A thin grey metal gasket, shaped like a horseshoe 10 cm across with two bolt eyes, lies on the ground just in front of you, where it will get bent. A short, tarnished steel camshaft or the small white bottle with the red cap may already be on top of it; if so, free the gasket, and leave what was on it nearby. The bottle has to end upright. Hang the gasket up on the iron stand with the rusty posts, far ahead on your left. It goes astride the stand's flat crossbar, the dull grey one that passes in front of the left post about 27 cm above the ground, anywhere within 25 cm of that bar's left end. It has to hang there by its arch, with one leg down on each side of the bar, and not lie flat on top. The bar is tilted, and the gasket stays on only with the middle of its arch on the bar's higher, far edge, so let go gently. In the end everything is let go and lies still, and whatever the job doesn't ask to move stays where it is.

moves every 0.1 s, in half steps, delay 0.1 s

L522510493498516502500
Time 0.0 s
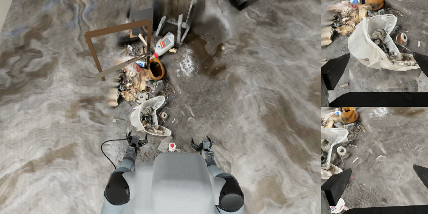C571 R568834310489557582599503512101e590759165 L467834318516556581598503478101e434760175

L545520484496530504500
L551524481496534504500
L553524481496536502500
L551526481496536504494
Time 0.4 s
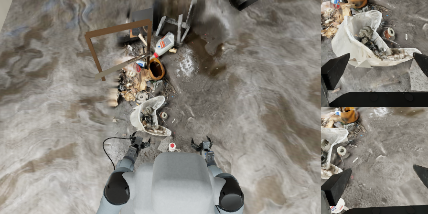C571 R568834310489557582599503512101e590759165 L476837315531558575591504459101e427760178

L549526484496536506494
L553524481496536504493
L551524483496534504500
L551526481494536504500
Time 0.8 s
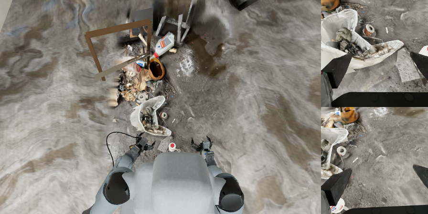C571 R568834310489557582599503512101e590759165 L487842311548561563577505437095e417762187

L551524481494536504500
L549524484496536504500
L551526483496536504500
L549526484496534504493
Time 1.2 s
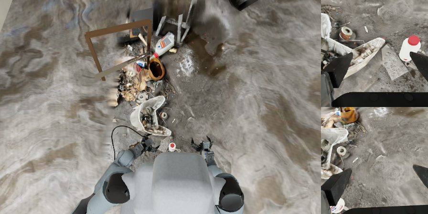C571 R568834310489557582599503512101e590759165 L499848306562565544555504416094e410766200

L551524483496534504493
L549526482496536504493
L549524484496536504500
L543524486496532504500
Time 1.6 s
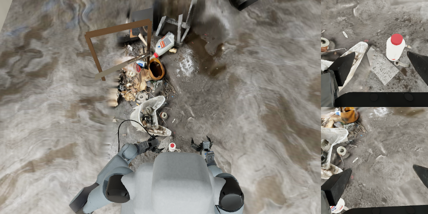C571 R568834310489557582599503512101e590759165 L510853302569568524531502405085e409771213

L538520490498526504500
L530516493498522502500
L520508495498512500500
L514508499500510502495
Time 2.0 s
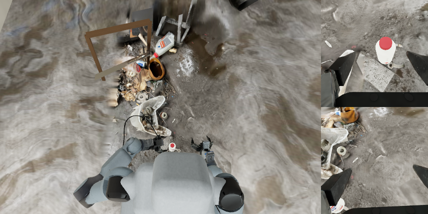C571 R568834310489557582599503512101e590759165 L516856300571569513517501401085e410776223

L518508493498512502495
L518506497498510500500
L514506497500508500500
L514506495500508502500
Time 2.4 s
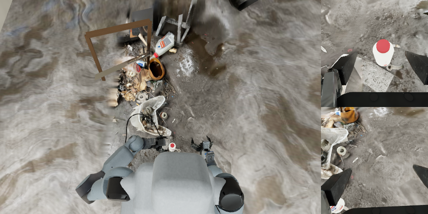C571 R568834310489557582599503512101e590759165 L519858298571570507509500400081e411777227

L514506495498510502500
L514506497498510500500
L508504500
L504502500
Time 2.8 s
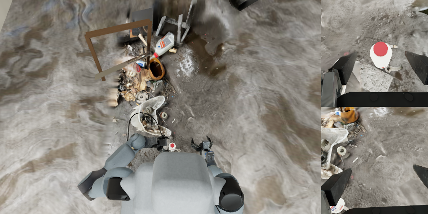C571 R568834310489557582599503512101e590759165 L521859298571571502504499400081e412779230

hold
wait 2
L510524498494500500500
L516544495486500501500
L510538496488500501500
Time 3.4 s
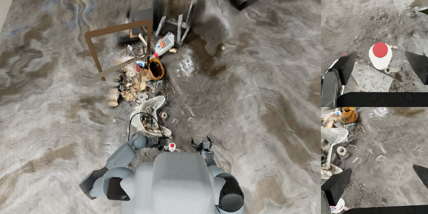C571 R568834310489557582599503512101e590759165 L524863297571571498503495400081e414781231

L506532502
L508532500
L510528498
L504518500
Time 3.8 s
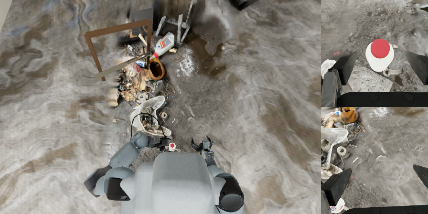C571 R568834310489557582599503512101e590759165 L525868297571571497503493400081e418783233

L504514502
L504514504
L506514502
L504514502
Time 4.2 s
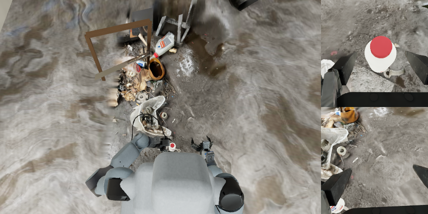C571 R568834310489557582599503512101e590759165 L526871297570571497503493400081e420784234

L504514500
L504516500
L504510502
L502504502500500500463
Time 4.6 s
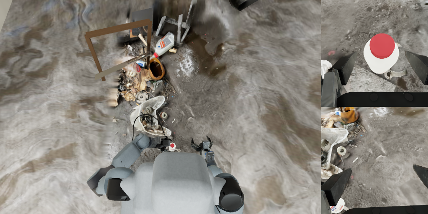C571 R568834310489557582599503512101e590759165 L527874296571571497503492400081e421785234

L500500502500500500463
L500500500500500500474
L500500500500500500492
L500500500500500500493
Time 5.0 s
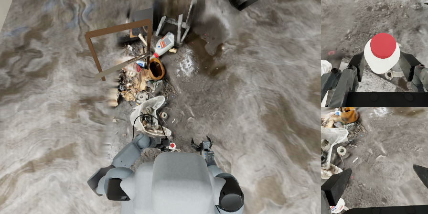C571 R568834310489557582599503512101e590759165 L527874297570571497503492400051e420785234

L500500500500500500493
L500500500500500500493
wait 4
L500472500
L500444500
L480442491
L459456480504500500490
L440482469504500502490
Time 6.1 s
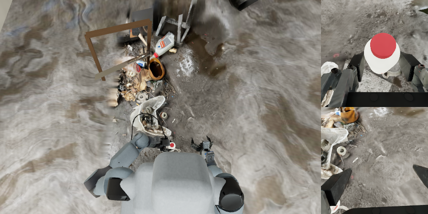C571 R568834310489557582599503512101e590759165 L523865295570571498504493400051e415781231

L438492467506500500504
L438498467
L438498465502500500490
L436498469504500500490
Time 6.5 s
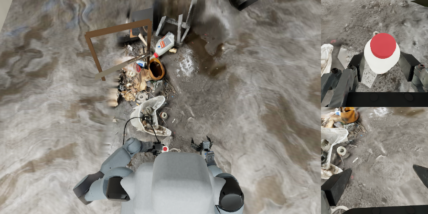C571 R568834310489557582599503512101e590759165 L511864288570571500503496400051e406773224

L436500469504500500504
L438504467504500500500
L442506469504500500490
L449508473
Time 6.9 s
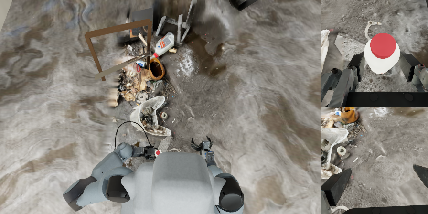C571 R568834310489557582599503512101e590759165 L500865282571571502503499400051e400765220

L469504485502500500504
L484516495
L490526498500500500490
L492526498
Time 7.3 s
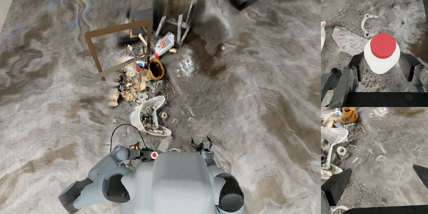C571 R568834310489557582599503512101e590759165 L494868279571571502503500400051e398762218

L496518500500500500504
L500516500
L500516500500500500490
L500514502
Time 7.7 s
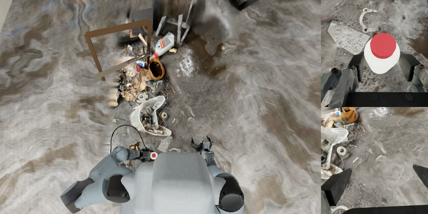C571 R568834310489557582599503512101e590759165 L493871279571571502503500400051e399764218

L500514504500498500504
L502514502
L502510500500500500490
L500504502
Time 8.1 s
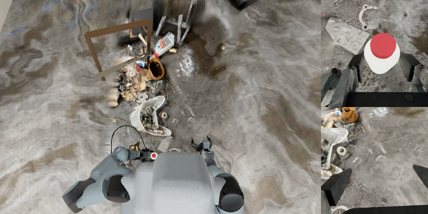C571 R568834310489557582599503512101e590759165 L493874279571571502503500400051e400765218

L498502502502500500504
hold
L498502500500500500490
L498502498
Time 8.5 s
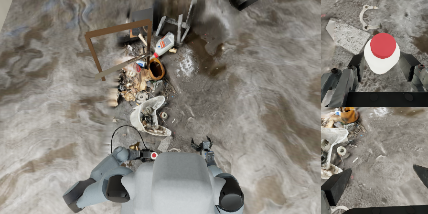C571 R568834310489557582599503512101e591759165 L494874280571571503503501400051e400766218

L498500498500500500504
R488512495498486494500 L498500500500500500525
R476524491493470488500 L500502500500500500524
R469530489491466486493 L500500500500500500518
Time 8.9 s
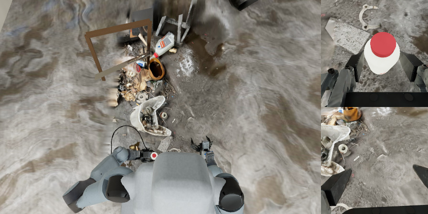C571 R567835310485558580598500519101e594759166 L493875279571571503503500400063e400766218

R470528491493466486493 L502498502500500500505
R467530488493466486491 L502496502
R471530487493466486495 L502496500
R469530489493466486494 L496478500
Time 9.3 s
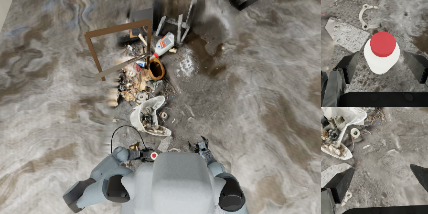C571 R560842307470565570589491546092e608760174 L494874279571571503503500400074e399764218

R472530491493466486500 L488458501
R471528489493466486494 L482440501
R473528489493468486495 L484430499
R482518493496480492500 L492450498
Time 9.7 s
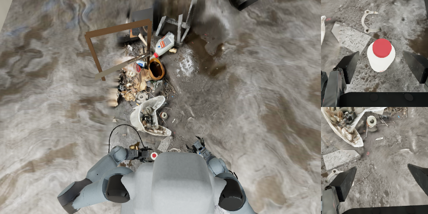C571 R554847305462572558573486566086e618761184 L490864279571571503504500400074e395758217

R482518495496480492500 L492450498
R475524489493472488500 L486438497
R482518495496478492500 L486450501
R484516497496482494493 L489458523508502504500
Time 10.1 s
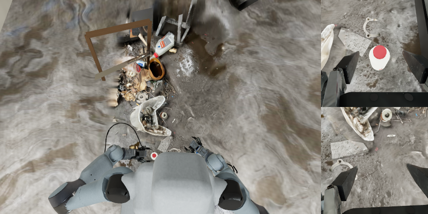C571 R550851304457576550561484577085e623763192 L488853280571571503503500400074e390750218

R484520493496478492493 L484456541516502507500
R482518493496478490495 L481450553520502507500
R482520493496478490500 L482452549518502507460
R480520493496476490500 L480452551518502507460
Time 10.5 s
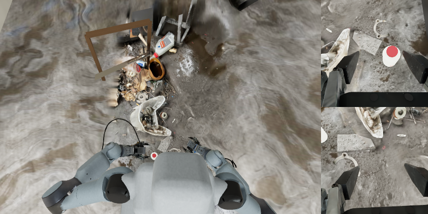C571 R546855302455580540547483587078e626765200 L484845289567573511502512401063e386744219

R484520493496478490500 L482452551518502507465
R482518493496478490495 L480452549518502507484
R480520493496476490495 L480452549518504507494
R482520495496476492500 L480452549518504507500
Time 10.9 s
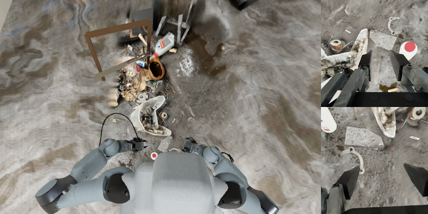C571 R542858300455584530530483594075e628768209 L480835300564575519500525403029e382737222

R482520493496476490500 L482452551520502509500
R482522493496476490500e488524541 L484452551520502509500
R480518493496478492500e484524535 L488454545518502507500
R478520493496476490495 L488454547518502507500
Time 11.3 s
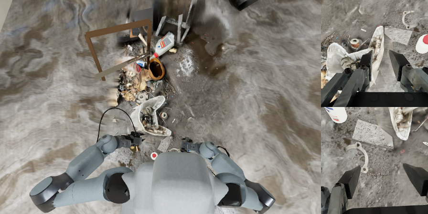C571 R539862299457588520515485598074e627771217 L477827309560575528497537407029e380731224

R476522493493474488495 L490452547520502509500
R480518495496480492500 L494460538518502507500
R482520495496476490500 L500460534520504507500
R477526489493468488500 L498458540527504511500
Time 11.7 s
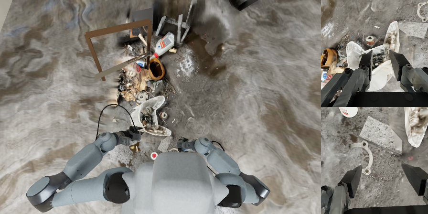C571 R535867297461592508494489599070e624775228 L475817319556573539493551414029e379728224

R474524495493466488495e467528558 L502458536533504512500
R480524493493466486495e463528556 L505466526533504512500
R478522493493466486494 L509470520533502512500
R482522495493466486500 L511470519533502512500
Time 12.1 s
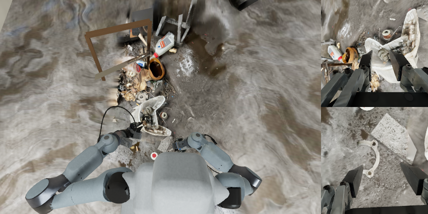C571 R530871295470595495469495595065e618780239 L474810327549567556484570430029e380728222

R486528497496478490500 L512480509522502507500
R488532497498490496500 L510488504514502503500
R492530492498494498500 L504494504510502504500
R494524496 L504496502506502502500
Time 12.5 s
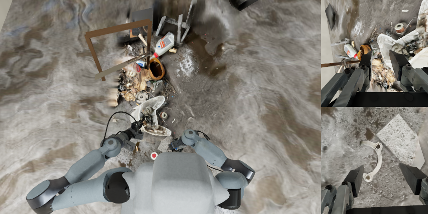C571 R527877294475596489458499591063e613782246 L476806329547561564480578441029e380728221

R494518498500496498500 L502494502506500502500
R496516498 L502494504506500502500
R494514498 L504496500504500502500
R496516498500498498500e497498516 L502494504506500502500
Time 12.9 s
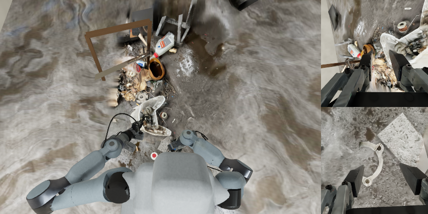C571 R526880294476596489457499590063e611783247 L476806329547559565478579443029e380728221

R496514496e497498518 L504494504506500502500
R498510500500498498500 L502496502
R500504500 L504496500
R500502500
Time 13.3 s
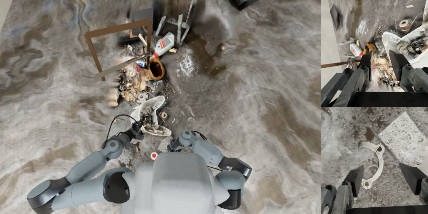C571 R525882294477597489456500590063e611783249 L476805330546558567477581446029e380728221

hold
hold
R498512498498498500463
R496522496498498500463
R496524496500500500474
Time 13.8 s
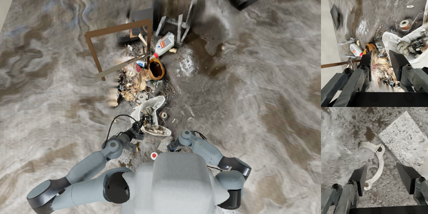C571 R525884293477596488455501589034e610783249 L476805330546558567477581446029e380728221

R498520496500500500492
R500518494
R500516498
R500514496
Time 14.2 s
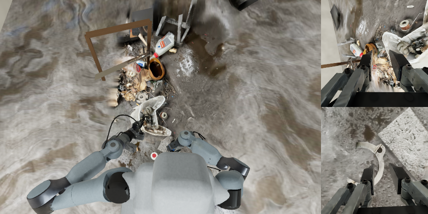C571 R525888293477597488455500589027e609784249 L477805330546558567477581446029e380729221

R498512496
R498512496
R498510498
R500508498
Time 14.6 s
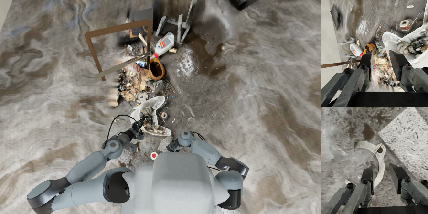C571 R524889293477597488455500589027e608785249 L477805330546558567478581446029e380729221

R502506496500500500481
R502504496500500500482
R504504492498500498488
R504504494498500498495
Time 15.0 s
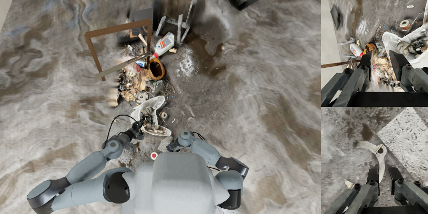C571 R524889293476596488455500589013e608785249 L477805330546558567478581446029e380729221

R502504496500500500495
R502504496500500500495
R502504496500500500504
R502504496
R502504496
R502504496
R502504496
R502504496
R502504496
R502504496
R502504496
R502504496
R502504496
R502504496
R502504496
R502480496
R502454496
R500434508508490498500
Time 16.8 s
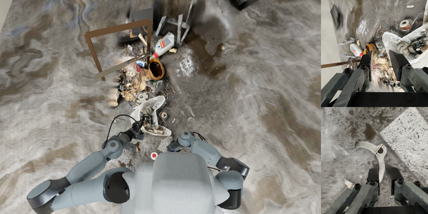C571 R525887292477597487455501589013e609784249 L477805330546558567478581446029e380729221

R499426522516482495500
R497434520514482495500
R497456512518478495500
R501474512522474493500
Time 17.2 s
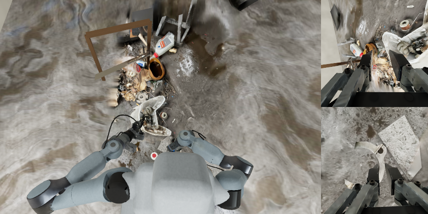C571 R526874296483599496443494582013e613781252 L477805330546558567478581446029e380729221

R498478506522472491500
R498476510522472491500
R498474510522470491500e514482531
R500474510522470491500e514480533
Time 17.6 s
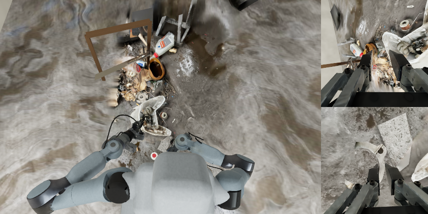C571 R527870298490599509427487567013e616778256 L477805330546558567478581446029e380729221

R501474514524470491500
R503474512524470491500
R502472510522472491500 L516502499506514508500
R503472512521472489500 L532504496511526515500
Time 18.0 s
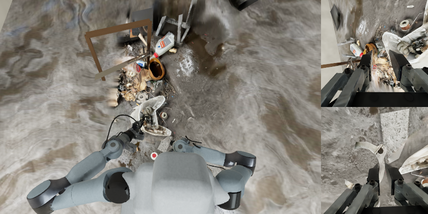C571 R528866301494597523415483550013e618775260 L477805330547558567476581447029e380729222

R501472512521470489500 L538506494511530517500
R501472512522470491500 L538506494511530517500
R503472514522472491500e513478521 L536506494511530519500
R503472514522472491500e513478521 L536504496511530519500
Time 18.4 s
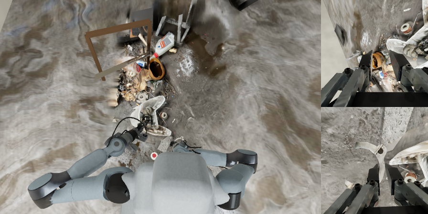C571 R529860305495592539405484526013e620772263 L486806328554559560453580464029e379730229

R503470514521470489500 L538502498511528517500
R504472510521472489500 L538504498513528517500
R503472512522472491500 L538504496513528517500
R505476512520472491500 L538504496511528517500
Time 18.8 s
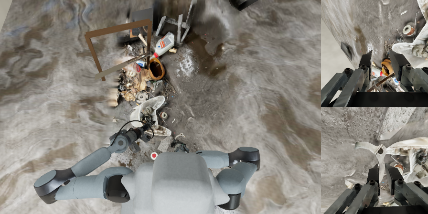C571 R530854308492584553401489503013e623768266 L494806327558561554436575483029e381738233

R505474514521472489500 L538502498511530517500
R503472514521470489500 L538502498513530517500
R502474510522470491500 L536504498513528517500
R505474514522472491500e523480489 L538504496511528517500
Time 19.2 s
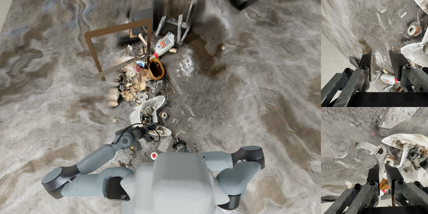C571 R531848312485575564402498480013e627763267 L502807326561565546425566505029e385747237

R506476510519472489500e523482489 L538502498511528517500
R507474512521474489500 L538502498511528517500
R505474514521472489500 L538504498513530517500
R505476512521472489500 L538502498513530517500
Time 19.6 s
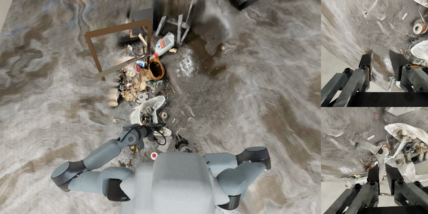C571 R532844314478567571407509464013e632759266 L509807325561569539421556524029e389754244

R507474514521472489500 L536504498511528517500
R507476514519472489500 L538504498511528517500e515506569
R509474518521474489500 L536504498513528517500e514496577
R507476516523474489500 L534504498513530519500
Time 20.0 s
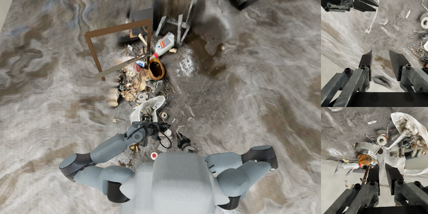C571 R532838317467557576418523448013e636752266 L518808324560573533422543546029e394759254

R507480514520474491500 L534504496511528517500
R509484512516478491500e520472491 L530502501511522513500e517492561
R509484514514484493500e516478491 L520504499507518512500e507478560
R504492508508492496500 L508504502504510508500
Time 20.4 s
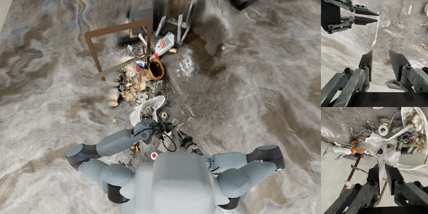C571 R533834319456548576431536437013e640746265 L525808323557578527429530564028e399760268

R504492508508494498500 L508504502504508506500
R502490506508492498500 L510506500504510506500e504478538
R504490508508490496500 L512502499504510508500e504472546
R502488508508490496500 L508504502504510510500
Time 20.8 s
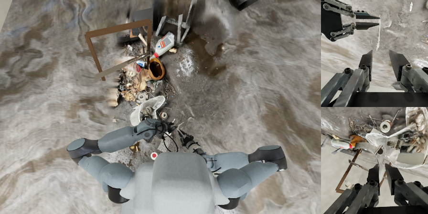C571 R534832321453545576436541436013e641744265 L527809323555579526432525569028e400756275

R502490508508490496500 L512504499504512508500
R502492506506492498500e499484520 L508504502502508506500e504472536
R502496504e497488518 Le499478522
L496502504
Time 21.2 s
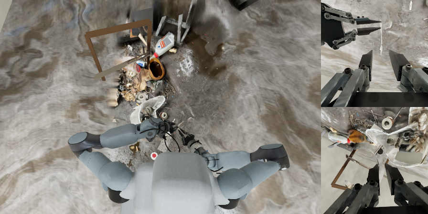C571 R534831321450543575440545434013e642741266 L530809322554581524436521574028e401753281

L496502502
L496502502
L496502502
L496502502
hold
L504514506
L512522509
L518522505496498500500e513488529
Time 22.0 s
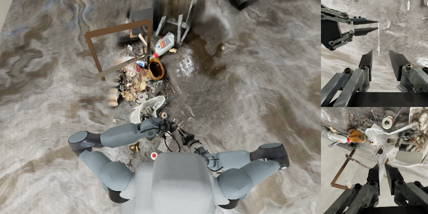C571 R534830321450543575440545434013e642741267 L530811324553581524435520574028e402752283

L514518503e510476536
L508512510502500502490
L510512504500502500490
L512512501500502500493e507480526
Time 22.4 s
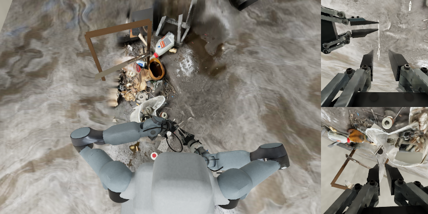C571 R534830321450543575440545434013e642741267 L532814325553582524435521573023e404750287

L510512504e506470532
L510510502
L508508500
L506502500500500498481e503484514
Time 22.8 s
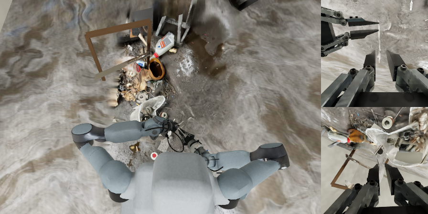C571 R534830321450543575440545434013e642741267 L533817326552582524435521573019e405747291

L504500500500500498481e501484512
L500500500500500500491
hold
hold
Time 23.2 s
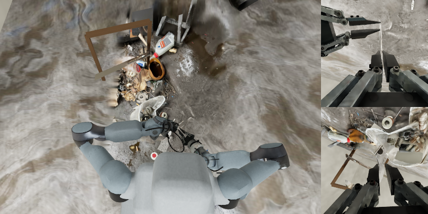C571 R534830322450543575440545434013e642741267 L534817325553581524435521573005e405745293

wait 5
R500500500500500500514
R500500500500500500511
R500500500500500500507
hold
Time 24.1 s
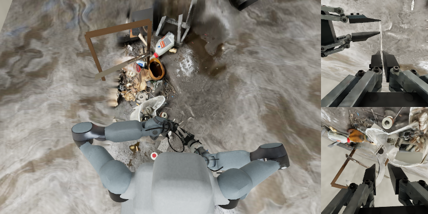C571 R534830322450543575440545434023e642740267 L534817325553581524435521573005e405745293

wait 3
R502500500
R513490483 Le501476516
R522482467 Le501470522
R526482461e515472489 L475494521503510512497
R524482463e514472493 L456490538505518520497
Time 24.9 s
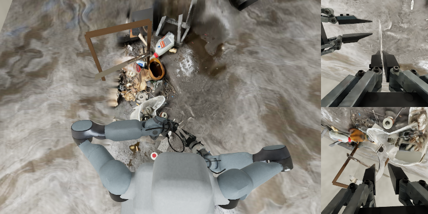C571 R537828318450542575440546434023e644738264 L533817325552582523436520574005e405741295

R517486475 L462486548507514516497
R527490481 L462488542507514516497e502424534
R541488482 L452488544507518520497e504410538
R537494484 L458488544507514518497
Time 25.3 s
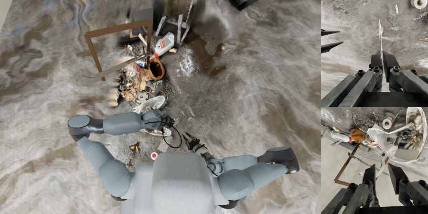C571 R544825313450542575440545434023e648731261 L523814334542588519445508583005e405729300

R537494486e513470485 L458488544507514518497
R545490486e515462479 L452488544507520522497e522380539
R540496490 L458486544507514518497e522394531
R516500495 L454488546507514518497
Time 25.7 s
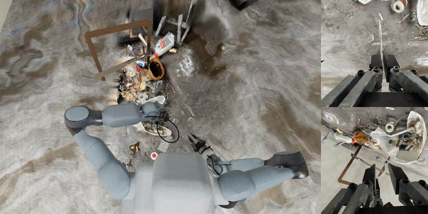C571 R552823310450543575440545434023e651725256 L515812342533592519455498589005e408712306

L448490547507518522497
L456488546507512518497e533406516
L452488546507514518497e533416512
Re495496520 L442488549507520522497
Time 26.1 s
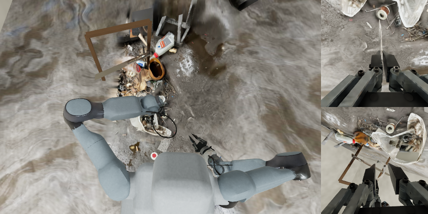C571 R552823310450543575440545434023e651724256 L508810349524595518468490594005e413697309

Re493496524 L452486544507512518497
L454486544507512518497e538428506
L446488547507520522497e554412507
L450484547507514518497
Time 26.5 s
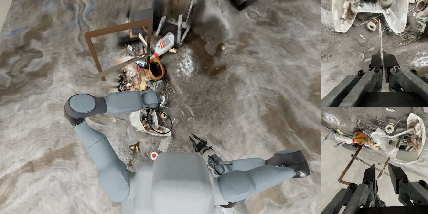C571 R552823310450543575440545434023e650724258 L499808357513597520483482597005e420685311

L446486545507512518497
Re491496528 L442488549507518524497e558432501
Re490496533 L456488542507514518497e562430499
L448484547509514518497
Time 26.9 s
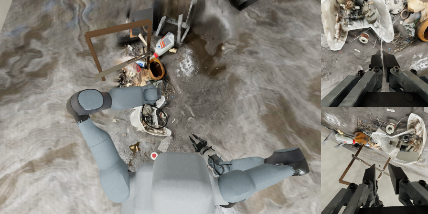C571 R552823310450543575440545434023e650724260 L491807364503597523496477597004e430675312

L434486549507518524497
L452486540505512518497e554452495
Re489496529 L452484540507514516497e556454493
Re488496533 L434482551509520522497
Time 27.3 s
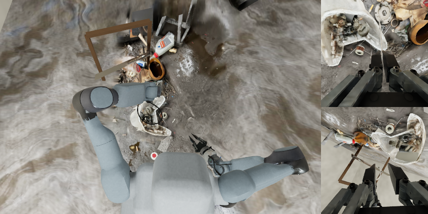C571 R552823310450543575440545434023e649723262 L483806371494596527512474596004e439668312

L442486541507512518497
L446486543507512518497
L438484549507518522497
Re489496529 L446484541507512518497
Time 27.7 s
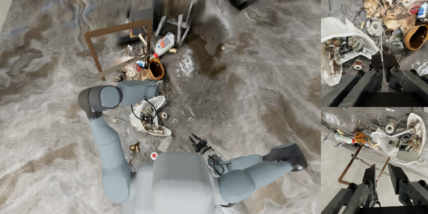C571 R552823310450543575440545434023e648723265 L475805378486594532526473593004e445665312

Re486496535 L444484541507514518497
L436486547507520524497
L444486537505512518497
L446488537505512518497e494506502
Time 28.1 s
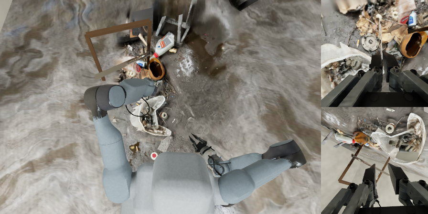C571 R552823310450543575440545434023e647722268 L466805386478590538540473587004e449665313

Re485496531 L434486547507518524497e492510504
Re484496535 L447492531505510516497
L445490531505512518497
L436488545507520524497
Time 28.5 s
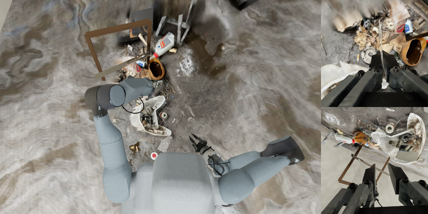C571 R552823310450543575440545434023e645722272 L458804393471584546555476580004e449668315

L446488533505512518497e494506502
Re484498531 L443488531503512518497e492506502
Re482498535 L436488543505518522497
L443488531505512518497
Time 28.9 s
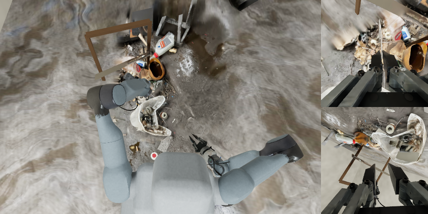C571 R552823310449543575440545434023e644722274 L449804401466577553569482570004e450670316

L443488531505512518497
L434486545507520524497
Re483498529 L441488531505512520497e532502504
Re482498531 L443488531505512520497e538506506
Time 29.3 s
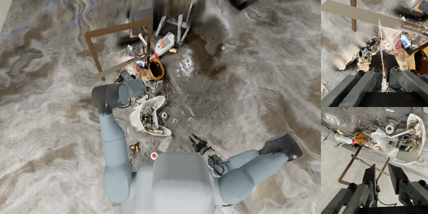C571 R552823310450543575440545434023e643721276 L440805407463571560577488562004e454673318

L444484545505518524497
L441486531503510518497
L455488530503506512497
L462488536502504510497
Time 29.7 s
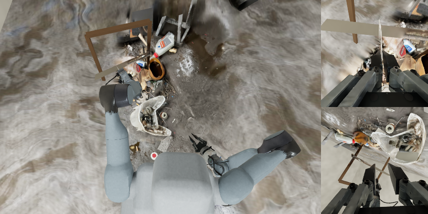C571 R552823310450543575440545434023e642721279 L435806413463565566585495553004e458677320

Re489500519 L462490534502502508497
Re489500519 L467486530502502508497
L469484526502502506497e516504503
L471484521e516502501
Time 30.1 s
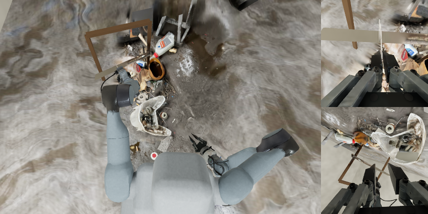C571 R552823310450543575440545434023e641721280 L432807418462564567586497551004e458681321

L471482519502500506497
L471482517502500506497
L475482517502502506497
L473480519500502506497
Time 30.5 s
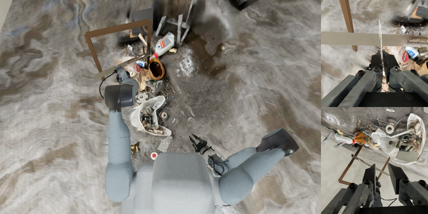C571 R552823310450543575440545434023e640721281 L430808420463563568587498550004e460683322

L477480513
L479478511
L480480507
L480480505
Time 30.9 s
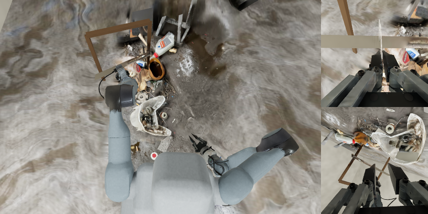C571 R552823310450543575440545434023e640721281 L429808422463562569587499548004e460684322

L480478505
L480478505
L488484505
L494492502
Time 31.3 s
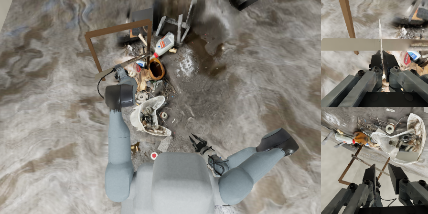C571 R552823310450543575440545434023e640721281 L427806422462562569587500549004e460683322

L496494502
L498496502
hold
hold
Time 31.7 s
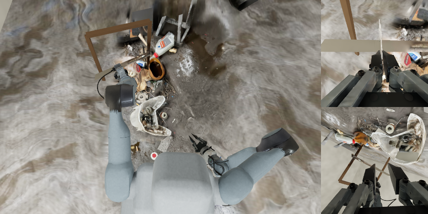C571 R552823310450543575440545434023e640721281 L427806422462562569587500549004e460683322

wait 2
L491506520
L484514539500498500497
L482528535
L485538521
L488544509
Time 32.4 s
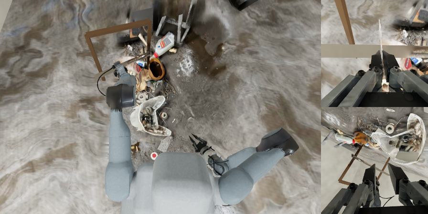C571 R552823310450543575440545434023e640721281 L425810429461562568587500550004e460690324

L490540504
L494534504
L496520502
L498516500
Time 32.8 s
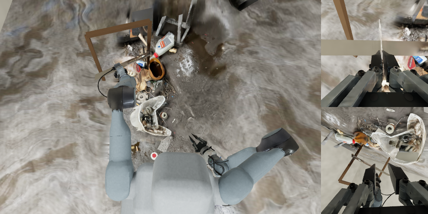C571 R552823310450543575440545434023e640721281 L424817429461562568587500550004e459696325

L496516500
L496520498
L494518500
L496518502
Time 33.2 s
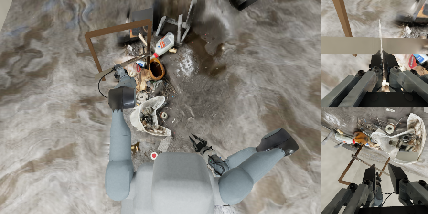C571 R552823310450543575440545434023e640721281 L423819430461562568587500550004e459699325

L496518500
L498514498
L496508498
L498504500
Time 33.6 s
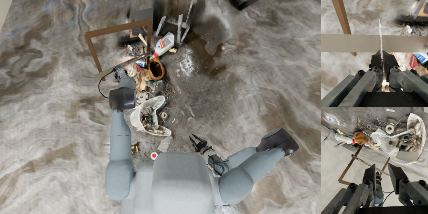C571 R552823310450543575440545434023e640721281 L423821430461562568587500550004e459701326

L498504498
L498504498
L498504498
L498504498
hold
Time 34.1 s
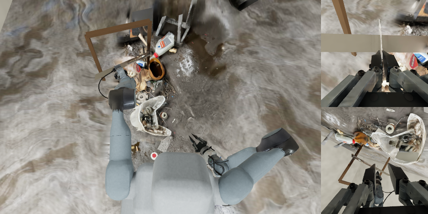C571 R552823310450543575440545434023e640721281 L423822430461562568587500550004e459702326

hold
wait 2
L498506502
L498512504
L498510502500500500514
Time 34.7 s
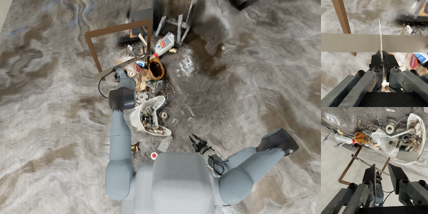C571 R552823310450543575440545434023e640721281 L423823430461562568587500550004e459702326

L500504500500500500505
hold
hold
hold
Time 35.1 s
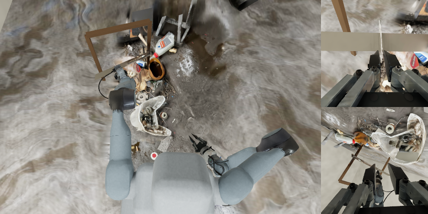C571 R552823310450543575440545434023e640721281 L423824430461562568587500550008e458703326

hold
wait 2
L500500500500500500519
L500500500500500500519
L500500500500500500513
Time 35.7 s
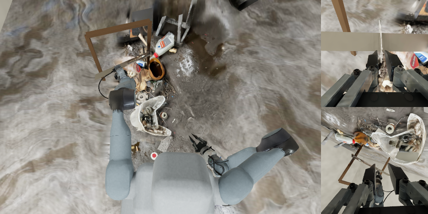C571 R552823310450543575440545434023e640721281 L423824430461562568587500550023e458703326

hold
hold
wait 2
L509486486
L517474471
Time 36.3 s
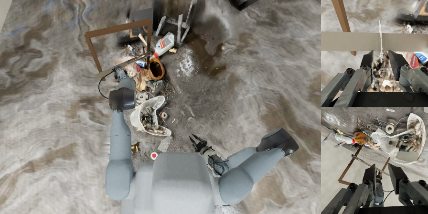C571 R552823310450543575440545434023e640721281 L423823430461562568587500550025e459702326

L530452456
L537440444
L539432440500502500540
L537434438498500500540
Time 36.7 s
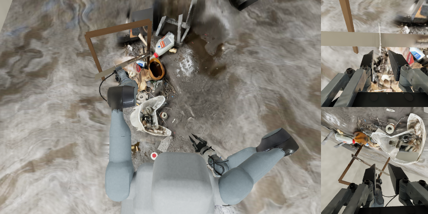C571 R552823310450543575440545434023e640721281 L429811420461561569587499550037e461688323

L524464459498500500540
L511488485500502500540
L502504494498500500534
L498500500498500500520
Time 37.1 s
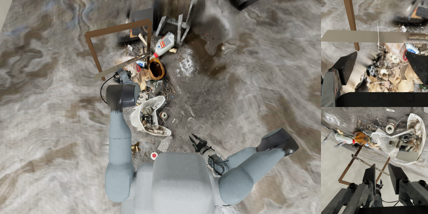C571 R552823310450543575440545434023e640721281 L432806415461561569587499550087e462679321

L500498502500500500507
hold
hold
hold
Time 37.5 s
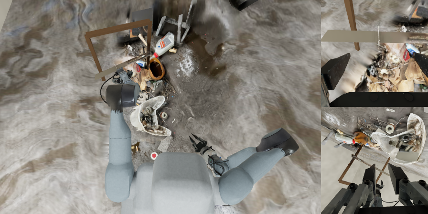C571 R552823310450543575440545434023e640721281 L432806415461561568587500550101e462679321

hold
hold
hold
hold
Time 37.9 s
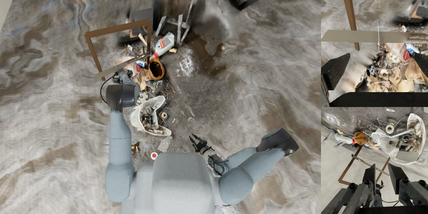C571 R552823310450543575440545434023e640721281 L432806415461561568587500550101e462679321

hold
hold
hold
hold
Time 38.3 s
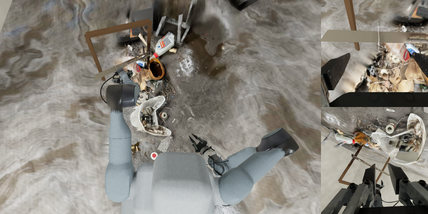C571 R552823310450543575440545434023e640721281 L432806415461562568587500550101e462679321

hold
hold
hold
hold
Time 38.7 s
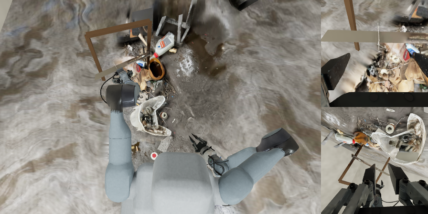C571 R552823310450543575440545434023e640721281 L432806415461562568587500550101e462679321

done
